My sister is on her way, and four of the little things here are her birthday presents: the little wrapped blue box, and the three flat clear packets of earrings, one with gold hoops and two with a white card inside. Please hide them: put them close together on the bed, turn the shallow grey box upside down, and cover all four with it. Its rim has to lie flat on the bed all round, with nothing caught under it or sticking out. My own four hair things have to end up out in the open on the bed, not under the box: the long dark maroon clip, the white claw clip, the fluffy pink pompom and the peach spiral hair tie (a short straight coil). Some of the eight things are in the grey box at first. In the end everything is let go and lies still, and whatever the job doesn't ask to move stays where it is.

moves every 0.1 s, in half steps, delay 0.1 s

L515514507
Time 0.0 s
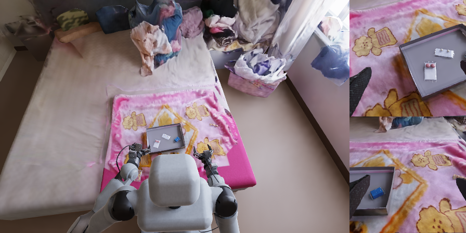C558 R550807389480529594598503520101e576778227 L443800387511557581599501486101e388769250

L533526517498502500500
L563552532492514501487e488520583
L582568546487524505487e481518615
L591580555483532508476
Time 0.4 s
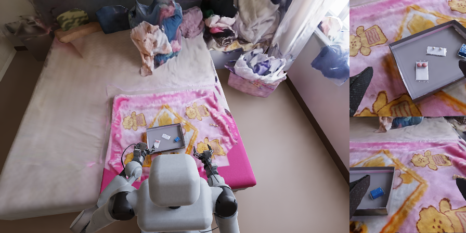C558 R550807389480529594598503520101e576778227 L451806390514559579598500482098e389772257

L597582557479534506483
L597582561481534506477e484480669
L593582561483536510485
L591584559481536510489
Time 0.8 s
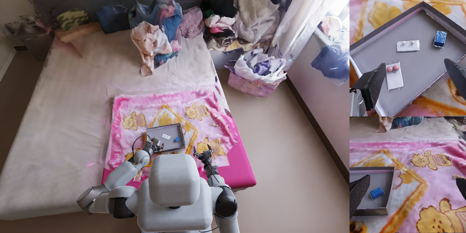C558 R550807389480529594598503520101e576778227 L474825402531571563590500456067e388773289

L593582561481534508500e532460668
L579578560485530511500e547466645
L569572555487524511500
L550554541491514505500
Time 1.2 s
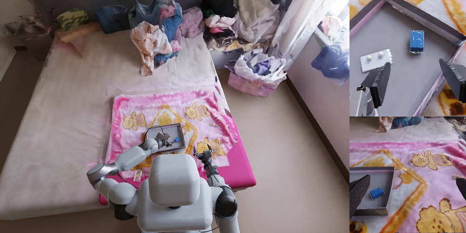C558 R550807389480529594598503520101e576778227 L493841412540580545577497436060e394767318

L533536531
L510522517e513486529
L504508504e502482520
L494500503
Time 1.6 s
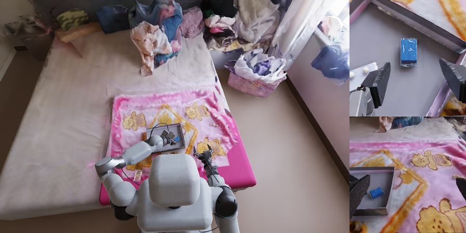C558 R550807389480529594598503520101e576778227 L500847417541582541574496433060e401767328

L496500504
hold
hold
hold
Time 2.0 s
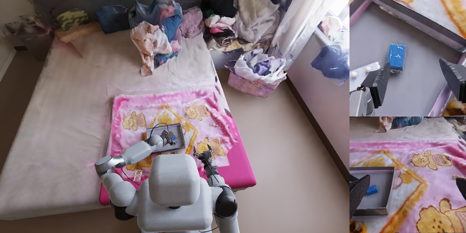C558 R550807389480529594598503520101e576778227 L499847417541582541574496433060e401765329

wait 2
L485506511500504502494
L472514521500510502494
L472538540502516502491e502462538
L484560547500518502493e525466551
L498564538500512504500
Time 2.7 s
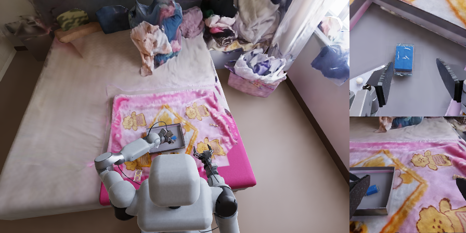C558 R550807389480529594598503520101e576778227 L498852422545581537568496427052e401762333

L509554529
L513540515
L509528507
L502516502500498500460e509496511
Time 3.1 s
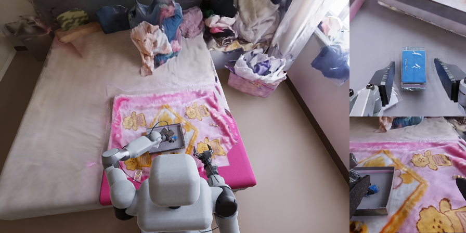C558 R550807389480529594598503520101e576778227 L499860428545582536565497424049e408762339

L502508496500500500460e503492508
L498502498500502502463
L500500500500500500472
L500500500500500500472
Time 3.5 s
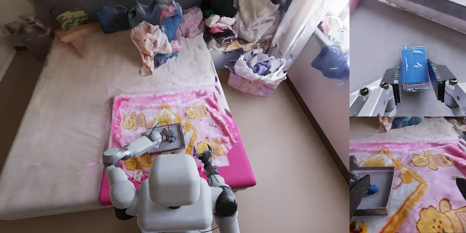C558 R550807389480529594598503520101e576778227 L500862428545582536566497425030e409761340

L500502498500500500472
L500486498
L500472498
L502444502
L504424504
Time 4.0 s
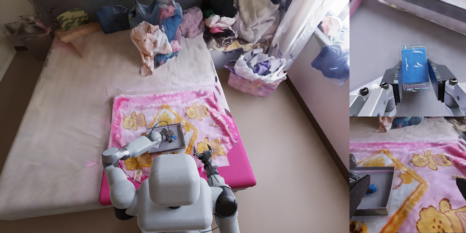C558 R550807389480529594598503520101e576778227 L499859427544582535566497425030e407759340

L506432505e479460514
L508452503e486462517
L502480498
L500494498
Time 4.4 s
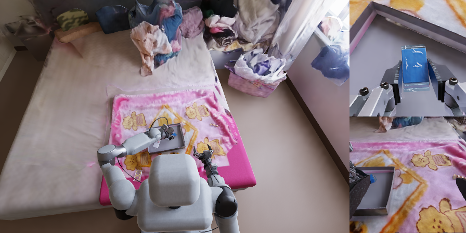C558 R550807389480529594598503520101e576778227 L500848428545582536566497425030e404754341

hold
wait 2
L479498488
L458498476
L420498454
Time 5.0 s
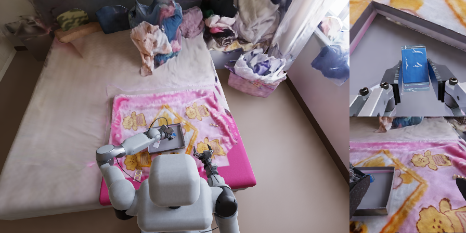C558 R550807389480529594598503520101e576778227 L497847426545582536566497425030e400752339

L400498434498504500490e417458446
L383500425e412450433
L378496426500504502490
L380494426500504500490
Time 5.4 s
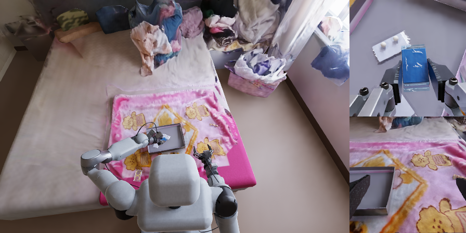C558 R550807389480529594598503520101e576778227 L475847414545582535565497424030e385744328

L381496424500504500490
L378496426500504500490
L379498424
L377500424498504500490
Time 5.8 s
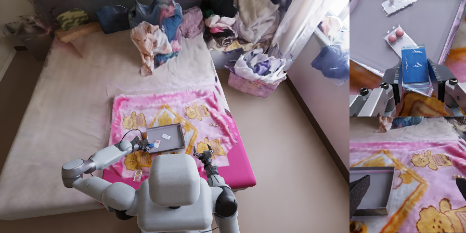C558 R550807389480529594598503520101e576778227 L450845400547582534562497422030e372734310

L377502422
L376506428498502502490e474468417
L376512430e481474426
L399536446
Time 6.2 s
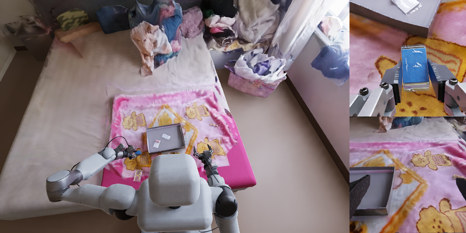C558 R550807389480529594598503520101e576778227 L426845385548582532560497420030e365727294

L418560456
L455572470
L476572482
L495554493
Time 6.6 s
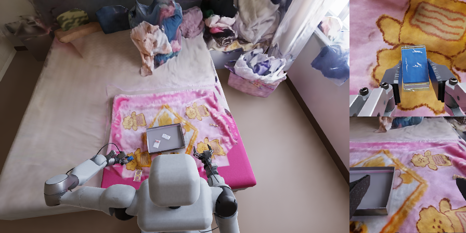C558 R550807389480529594598503520101e576778227 L413855378547582533560497420030e365727291

L494542495
L494524497500502500517
L496512496500502500517
L496506498500500502515
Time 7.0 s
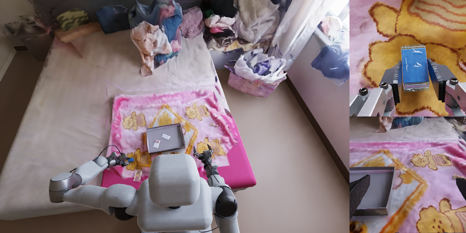C558 R550807389480529594598503520101e576778227 L412862378548582532560497420036e366731294

L500504498500500500505
L502502496
L500502496
hold
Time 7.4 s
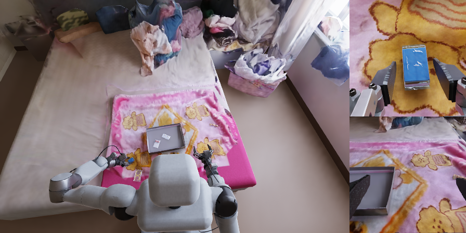C558 R550807389480529594598503520101e576778227 L412862378548582532560497420046e366731294

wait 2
L500482500
L502462500
L517424516500494502500
L535400529500490502500
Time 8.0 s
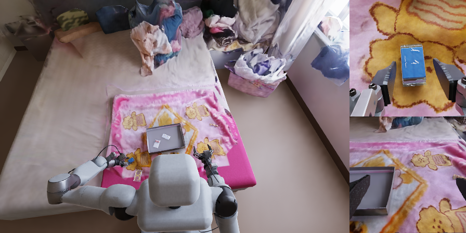C558 R550807389480529594598503520101e576778227 L411858377546583532561496421046e365729292

L579416556498478502514
L606450572494464503514
L630476573494462501520
L628490572494460503513
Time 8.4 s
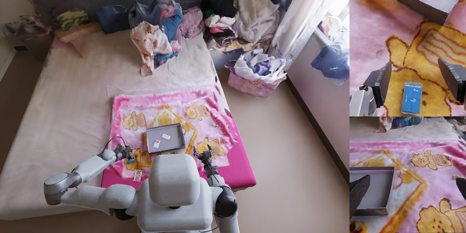C558 R550807389480529594598503520101e576778227 L424846388535586537577496437059e366728294

L624498572491460505511
L624500570491462505505e561590596
L610500567494466503500e568582591
L597502561496470502500
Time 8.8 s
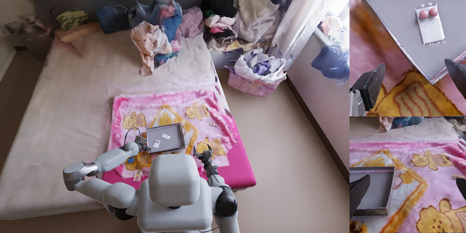C558 R550807389480529594598503520101e576778227 L447847402519590540593496463072e375742311

L562502546498482502500
L543500532500494500500
L512502517e515492530
L505498509e504484520
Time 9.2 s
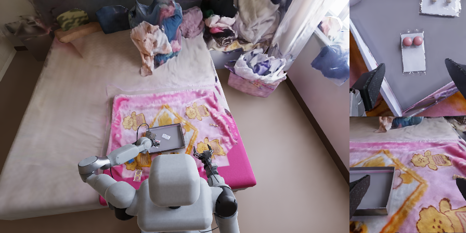C558 R550807389480529594598503520101e576778227 L460848409514591540597496474072e384751323

L495496506
L498496504
L498498504
L498496504
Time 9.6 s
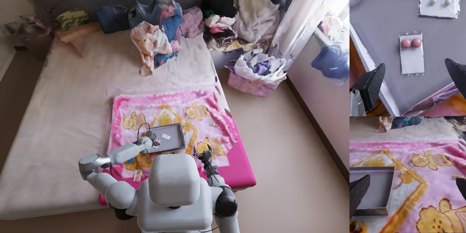C558 R550807389480529594598503520101e576778227 L460848410514591540597497474072e385749325

hold
hold
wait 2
L501514506
L505528513
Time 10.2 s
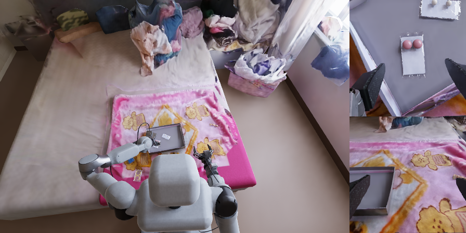C558 R550807389480529594598503520101e576778227 L460847411514590540597497474072e385749325

L506550521
L508566523e533512533
L504562518e531506533
L498548518
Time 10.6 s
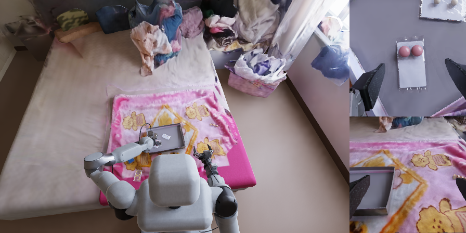C558 R550807389480529594598503520101e576778227 L462857415515590540596496474072e390752329

L498532516
L501522510
L502514502498500502460
L500508498498500500460e505494509
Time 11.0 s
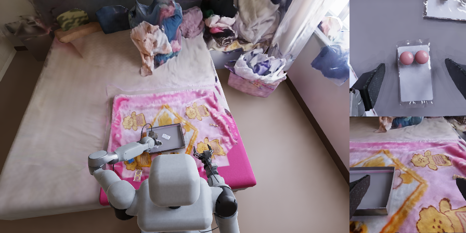C558 R550807389480529594598503520101e576778227 L462862418514590540597497474067e393753332

L500504498500500500460e501492506
L500502500500500500460
L502502498500500500460
L502502498500500500460
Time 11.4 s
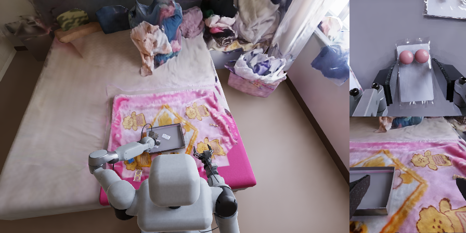C558 R550807389480529594598503520101e576778227 L462863418514591540597497474042e393752333

L502502498500500500460
L500486498
L500470500
L502440502
L503420506
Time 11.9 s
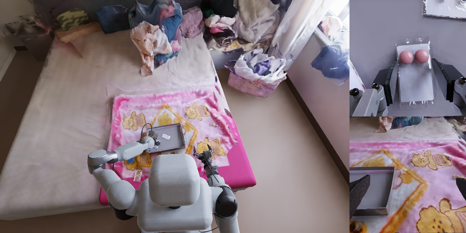C558 R550807389480529594598503520101e576778227 L462860417513591539597497475042e392750333

L505430507e483458506
L506450505e489462511
L500476502
L498492502
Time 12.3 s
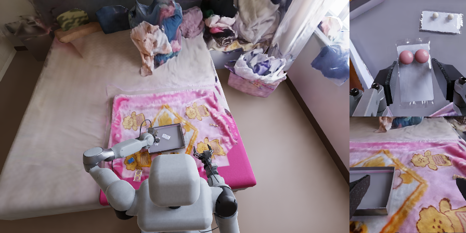C558 R550807389480529594598503520101e576778227 L462848417514591540597496475042e389744333

hold
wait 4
L488498483
L473496467
L446498435500496500490
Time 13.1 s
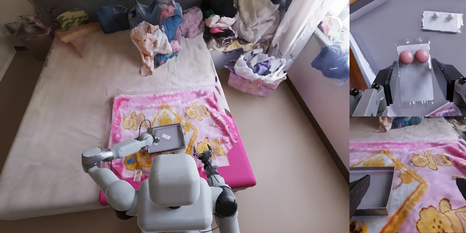C558 R550807389480529594598503520101e576778227 L460847416514590540597497475042e387743331

L432500409498492500490
L420502388496490502490
L422498386498490500490
L421498384498490500490
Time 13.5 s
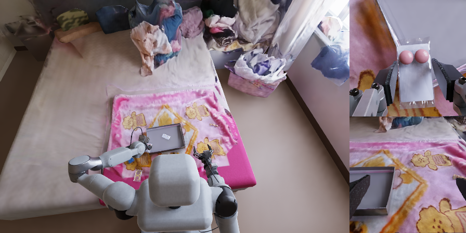C558 R550807389480529594598503520101e576778227 L445846399511590541598497481042e375737317

L419500384498490500490
L420498386498490498490
L419500384498490500490
L420508390498490500490
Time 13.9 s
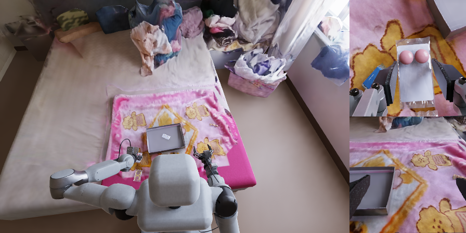C558 R550807389480529594598503520101e576778227 L427845378507590543599497489042e366728296

L426518393496490500490
L440544416496492500490
L458564436
L474570461
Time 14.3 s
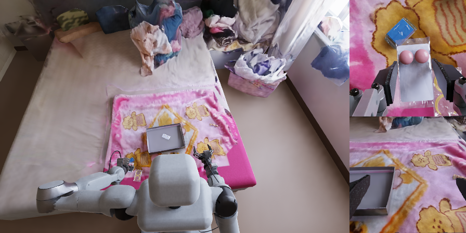C558 R550807389480529594598503520101e576778227 L414850360506590543600496494042e363721283

L484568478
L497550494
L495538493
L496520498500500502516
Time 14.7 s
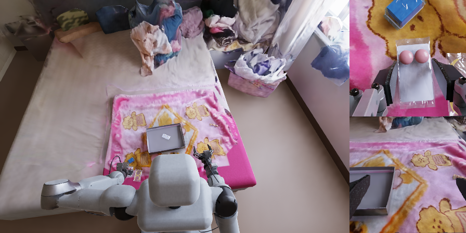C558 R550807389480529594598503520101e576778227 L412861357506591542600496495042e364725286

L496510496500500502516e501510494
L498504498500500500514e501506492
L496504498500500500505
L494502497
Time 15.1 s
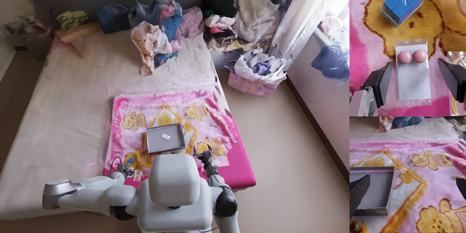C558 R550807389480529594598503520101e576778227 L412862357506590542600496495057e364727286

L496502498
hold
hold
hold
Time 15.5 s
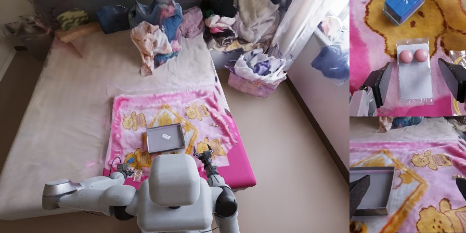C558 R550807389480529594598503520101e576778227 L411863356505590542600497495057e364726286

R483512512498498500500 L500484498
R468524523498496498500 L500466500
R436546544489478489487e561538582 L498428504502500500500
R414566560478462482487e588550629 L493400505506500499500
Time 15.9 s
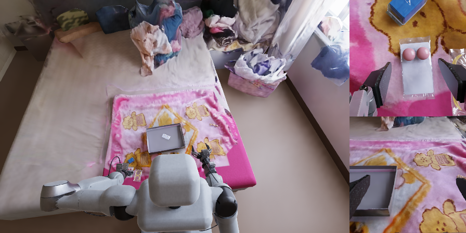C558 R545811392477532592597502524099e578782233 L410858355505591542600497495057e363723283

R405564573476452476480 L477400506512500497500
R400566575472448475487 L463414505514500497500
R404566577472446473481 L462444500510500499500
R406566581474448473487 L470468503506500501500
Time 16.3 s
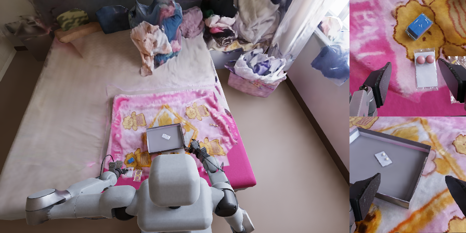C558 R525826405455555571583496556078e593789267 L404841356505588548600497494057e363710271

R406570581473448471490 L486486503
R406574580471448471500e538410775 L498494504
R424572577477452472500 L504498502
R433568574480460474500 L504498502
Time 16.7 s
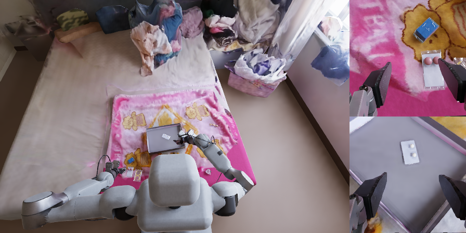C558 R503840419445575538555498584066e599782314 L401838356505587549600497495057e364707268

R451554556487478485500 L504498502
R470536543495494491500 L504498502
R494526520
R496508504
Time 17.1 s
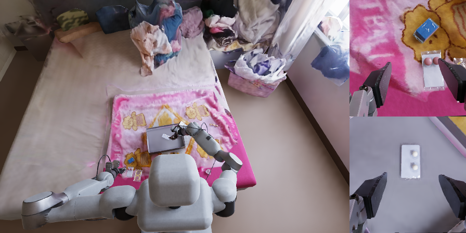C558 R493849428448582524542500591066e587775336 L401838356505587549600497495057e364707268

hold
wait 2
R494514503
R485528507
R471548509
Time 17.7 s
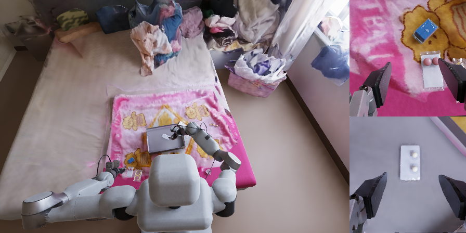C558 R492851429448582524542500591066e585775338 L401838356505587549600497494057e364707268

R464560515
R469558513
R479550512
R487534511
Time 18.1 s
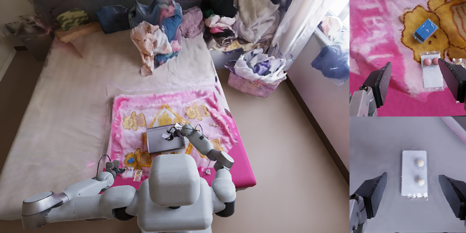C558 R485861431448582523541500591066e576777340 L401838356505587550600497494057e364707268

R491522505
R498510504500502500460e499492508
R500504502500502500460e505492507
R504502502502500498460
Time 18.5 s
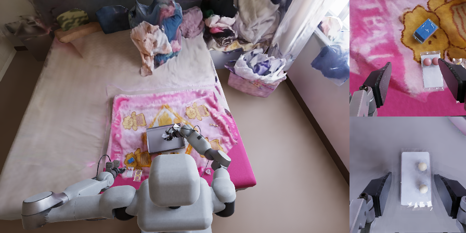C558 R483865432448582524542501591046e572776341 L401838356505587550600497494057e364707268

R502500502502500500463
R502500500500500500464
R500502500500500500464
R500486500
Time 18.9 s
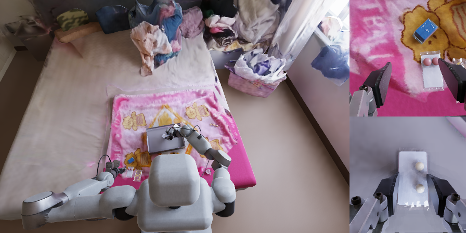C558 R483865432448582524542500591037e573776342 L401838356505587550600497494057e364707268

R500470500
R498442502
R496420504
R493428505
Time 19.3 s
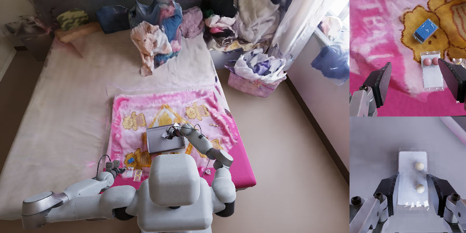C558 R484859432449583524543500590037e576775342 L401838356505587550600497494057e364707268

R492448503
R496476500e511484511
R498490502e509486509
R502498502
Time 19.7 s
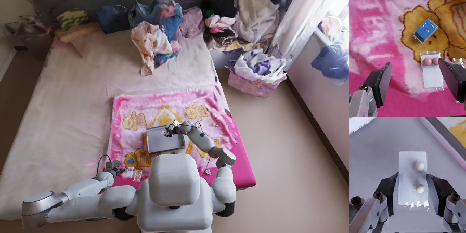C558 R483850432448582524543501590037e579772343 L401838356505587550600497494057e364707268

hold
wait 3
R485498485
R471498467
R442498430498490500490
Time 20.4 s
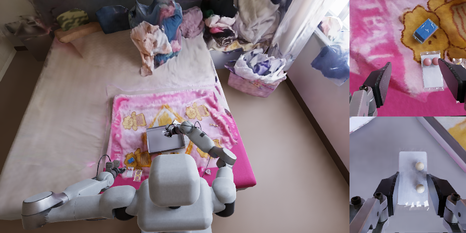C558 R482850431449582525543499590037e580772343 L401838356505587550600497494057e364707268

R420496408498482502490e495508493
R406494395500478502490
R406496389500478500490
R404492386500476500490e487472531
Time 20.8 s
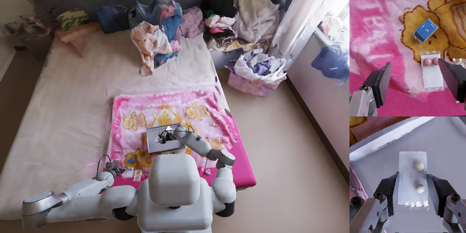C558 R467850413446582518533501594037e578773342 L401838356505587550600497494057e364707268

R408492389502474498490
R410494391502474498490
R406494389500476500490
R413504397500478500490
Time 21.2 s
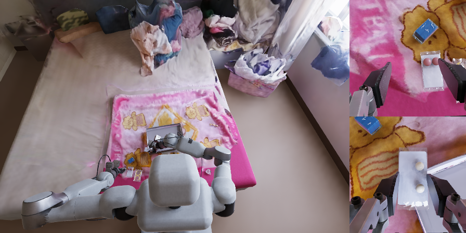C558 R448848392443582509517500599037e573770347 L401838356505587550600497494057e364707268

R419514400500480500490
R439540424500486500490e449500509
R455564442498492498490e453502506
R486574477
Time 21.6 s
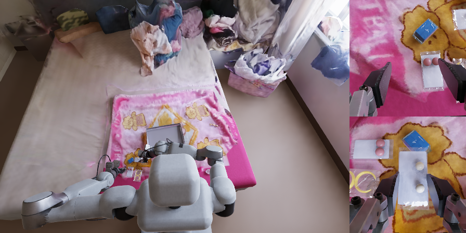C558 R432852374442581502505500600037e563770349 L401838356505587550600497494057e364707268

R493566489
R502552496
R502538496
R500520498500500500516e493490509
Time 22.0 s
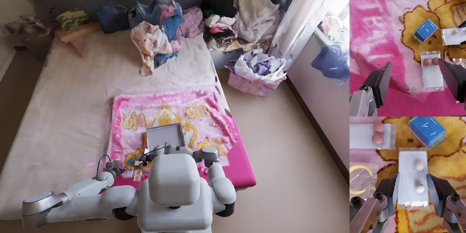C558 R431863372443582502504500600037e559772348 L401838356505587550600497494057e364707268

R500510496500500500516e495484514
R502502502502500500513
hold
hold
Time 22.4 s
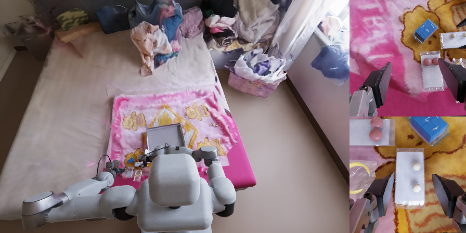C558 R431865372443582503505500600050e558770349 L401838356505587550600497494057e364707268

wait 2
R498476498
R500452498
R522414506
R545392508e567442534
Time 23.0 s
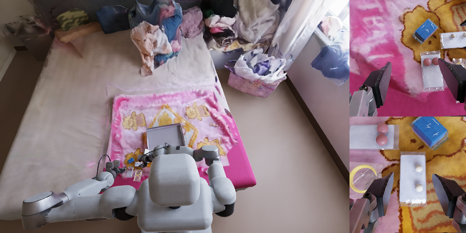C558 R431862371443582502504501600050e559769350 L401838356505587550600497494057e364707268

R588412508502498500500e596434529 L519502510500502500500
R618444505502496496500 L538504522500504498500
R641480499 L576506541502526496494
R635484499500498498500 L597508555502546498494
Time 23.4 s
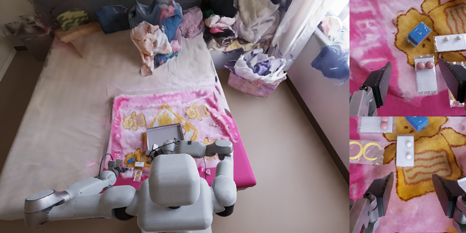C558 R452846373444583502505500600050e581757353 L408839359508587549599496490057e363711271

R637490499500498496500e608432480 L605508562504556498489
R636488503e601426475 L604508566504560498492
R640490503500500496500 L600510566504560498489
R642492503 L600508570504560498493
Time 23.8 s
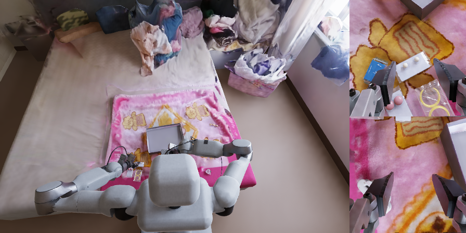C558 R481844374446584502504500600050e603745348 L431841370530586542586495449045e363721283

R636490503500500496500 L598510568504560498491
R638492505 L600510572504560498494e529566593
R638492505500500496500 L598512572504560498500e541564600
R642494507 L600512572504560498500
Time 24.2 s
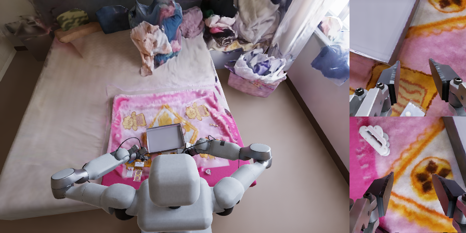C558 R510842374448585502504500600050e621734335 L455843382548584525553495416035e368732302

R630492508500500496500 L592512567504552500500
R624494508 L586510566504542500500
R592494509e531486447 L562510550502524500500
R566498508e520496460 L539508538500508500500
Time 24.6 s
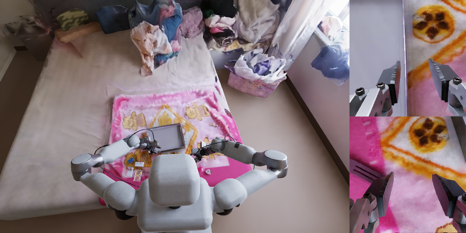C558 R535841375450586501504500600050e631727323 L476845394556583509520497402035e380741322

R528496505 L512508517
R510500505 L501504506
L494502501
L494502501
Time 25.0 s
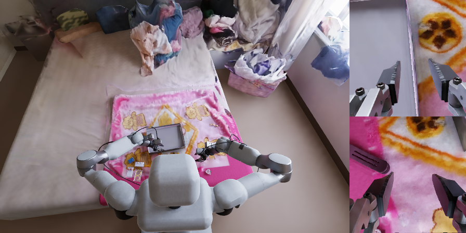C558 R541841375450587502504500600050e634726318 L479845397556583507518497402035e384743327

L496502502
hold
hold
hold
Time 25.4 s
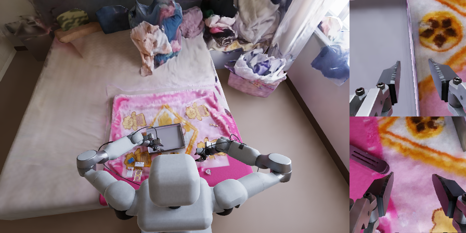C558 R541841376450587502504500600050e633726318 L479846397556583507518497402035e384743328

hold
L508514501
L518526502
L532548499
L540562500
L536560499
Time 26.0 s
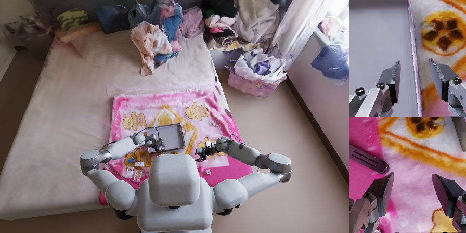C558 R541841376450587502504500600050e633726318 L483851398556583508518497402035e387746330

L528548501
L516534502
L512524499
L506514499500500500466
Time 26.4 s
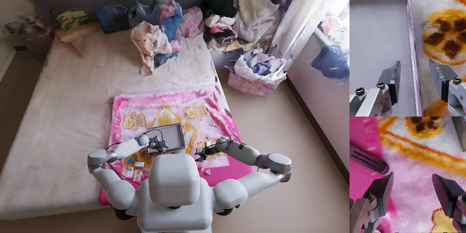C558 R541841376450587502504500600050e633726318 L488860399556583507518497402035e393751333

L504508496500500500466
L502506496500500502478
L502504496
L503504494
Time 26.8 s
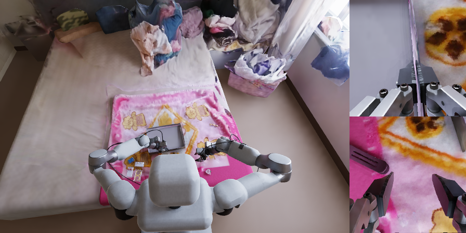C558 R541841376450587502504500600050e633726318 L488860399556583508519497402003e393752333

L503504494
L503504494
L502504496
L502504496
L503504494
L503504494
L503504494
L502504496
L502504496
L503504494
L503488494
L503472494
L497440492494496497498
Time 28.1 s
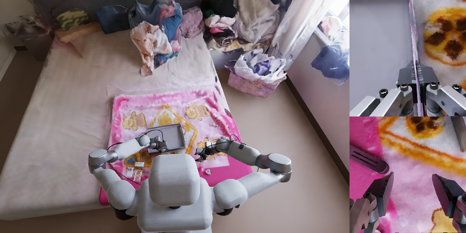C558 R541841376450587502504500600050e633726318 L488860398555583507518497402003e393751333

L492416497490492495498
L483390492481482492498
L476374482471474489498
L466372475463468484498
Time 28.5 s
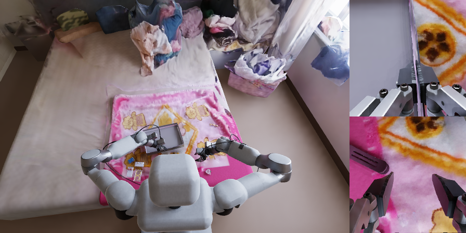C558 R541841376450587502504500600050e633726318 L485844394557582501528482406003e386744329

L462378472462464480498
L459392470462464478498
L459400470462464476498
L461410470462464472499e457452442
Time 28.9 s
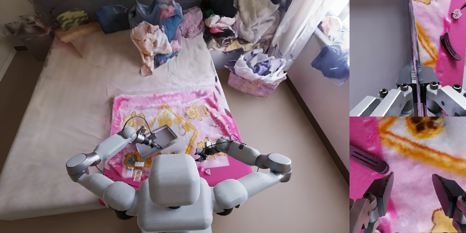C558 R541841376450587502504500600050e633726318 L476821387569572494546451426003e376736318

L459420470465464471498e461440442
L454430472467464469498
L455434470469464467498
L455444468469464463499
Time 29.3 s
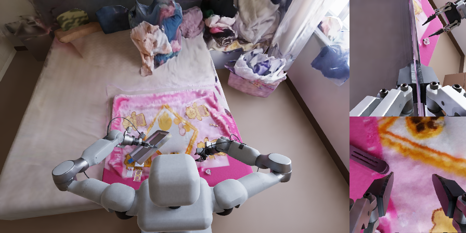C558 R541841376450587502504500600050e633726318 L468805381585553498547423456003e368728305

L457450468472464461498
L454462472474462461499
L457470470476464460498
L455480468480464456498
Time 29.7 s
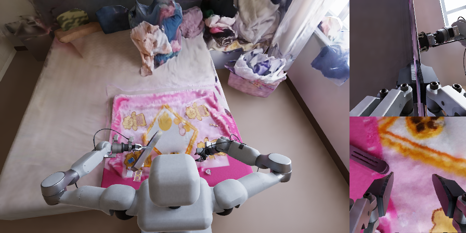C558 R541841376450587502504500600050e633726318 L459795376595527515529406484003e364723290

L455488470482464454498
L451500467482464454499
L449506471486464454498
L447520471490464455498
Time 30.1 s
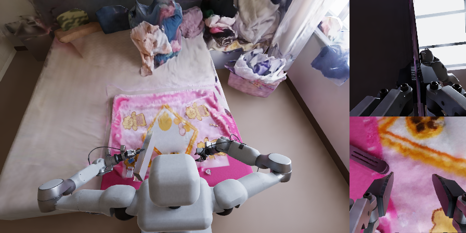C558 R541841376450587502504500600050e633726318 L449791371592496539497400498003e363723284

L449530471492464455498
L454552472494470459498
L460566474497474464498
L473572483498482478498
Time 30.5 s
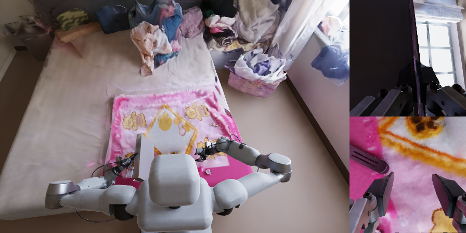C558 R541841376450587502504500600050e633726318 L439797366574470560465406496003e365733286

L483572490499490490498
L484548500500494496498
L487530505
L493512505
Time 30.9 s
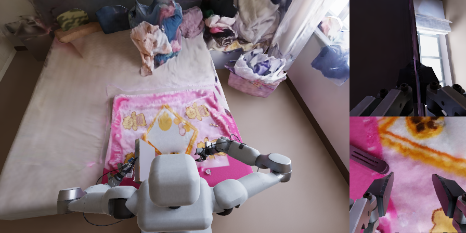C558 R541841376450587502504500600050e633726318 L437809363568466564459409495003e370748283

L498506504
L496494504502500500514
L496486504502498500514
L496488504500498500512e498498482
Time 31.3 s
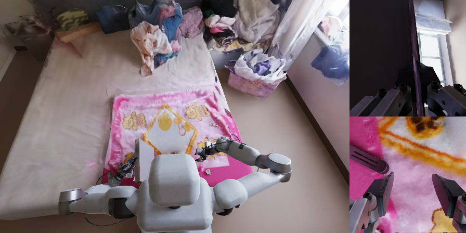C558 R541841376450587502504500600050e633726318 L436810364568465565459409495009e371750282

L500494502e502502484
L498496500
hold
hold
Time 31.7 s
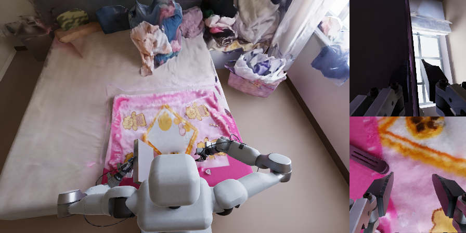C558 R541841376450587502504500600050e633726318 L436809364568466565459409495016e370749280

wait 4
L492502499500500502500
L486504499499500506500
L474510498499500514510
L466514497498500520510
L456520496498500526518
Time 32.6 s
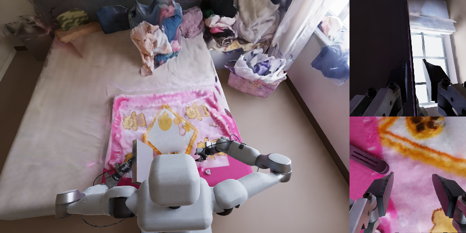C558 R541841376450587502504500600050e633726318 L434809364569469565463407495019e369747279

L452526495497500530513e488466481
L446536495497500536524e488464479
L440542494496500540518
L442558495494500544517
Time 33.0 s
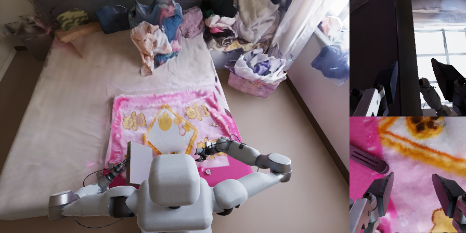C558 R541841376450587502504500600050e633726318 L424815363574485565483401497041e367740276

L444568495494500544509
L452578495496500544509
L456584496496500546506
L468584499494500544511
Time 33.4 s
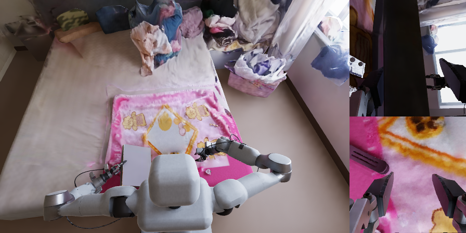C558 R541841376450587502504500600050e633726318 L412831361574516565519402502061e365733276

L474582500496500542508
L490570501497500534514
L498562502497500530511
L506550505498502524513
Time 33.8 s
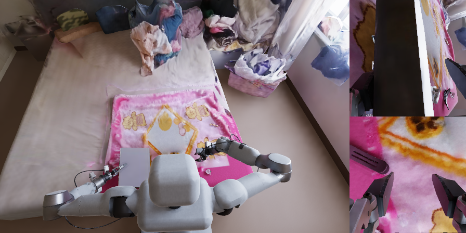C558 R541841376450587502504500600050e633726318 L407847361566539565547412506075e365733276

L508542505498500518508
L508528505499500512507
L510520501499502508500
L506508505e503508492
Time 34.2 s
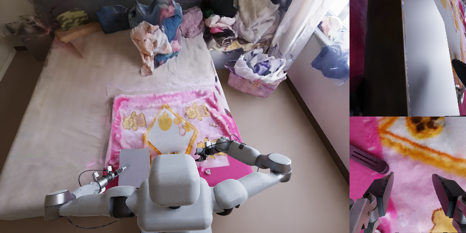C558 R541841376450587502504500600050e633726318 L407855361560548564558419507087e365734276

L504502502
hold
hold
hold
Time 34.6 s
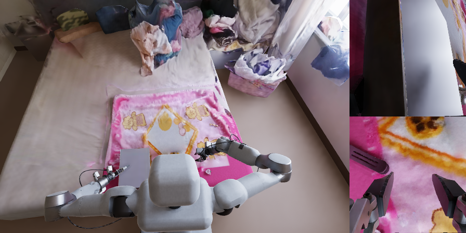C558 R541841376450587502504500600050e633726318 L407856362560549564559420506088e365735275

hold
L496502500
L488500499
L472500497
L462500496
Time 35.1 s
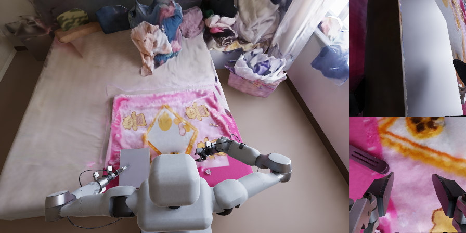C558 R541841376450587502504500600050e633726318 L407856361560548563558419506088e365735275

L444502495
L436502494
L432480496
L438458496
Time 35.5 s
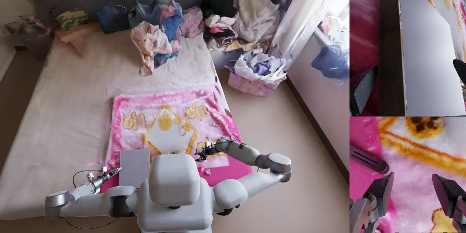C558 R541841376450587502504500600050e633726318 L397855360561548563558419506088e365734275

L450428497
L470414497
L488424497
L496444498
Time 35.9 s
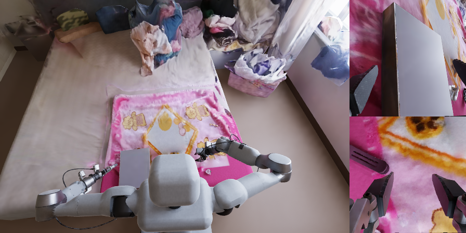C558 R541841376450587502504500600050e633726318 L388841360560549564559420506088e363722275

L500474496
L500492498
hold
hold
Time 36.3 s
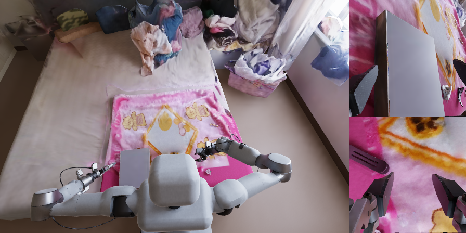C558 R541841376450587502504500600051e633726318 L388836359560549564559420506088e363717274

hold
hold
hold
hold
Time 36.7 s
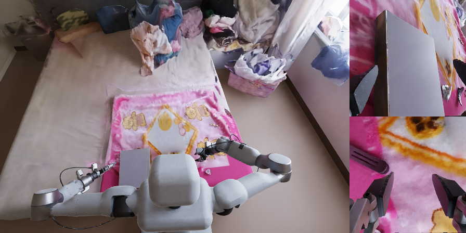C558 R541841376450587502504500600051e633726318 L388836359560549564559419506088e363717274

hold
hold
hold
hold
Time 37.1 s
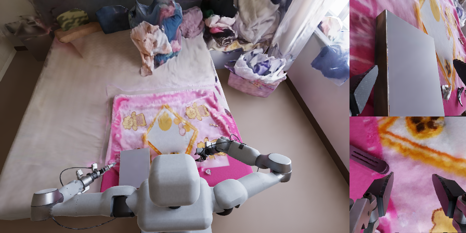C558 R541841376450587502504500600051e633726318 L388836359560549564559419506088e363717274

hold
hold
hold
hold
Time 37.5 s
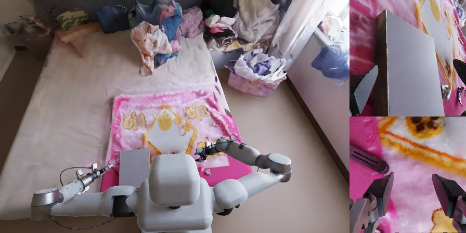C558 R541841376450587502504500600051e633726318 L388836359560549564559419506088e363717274

done
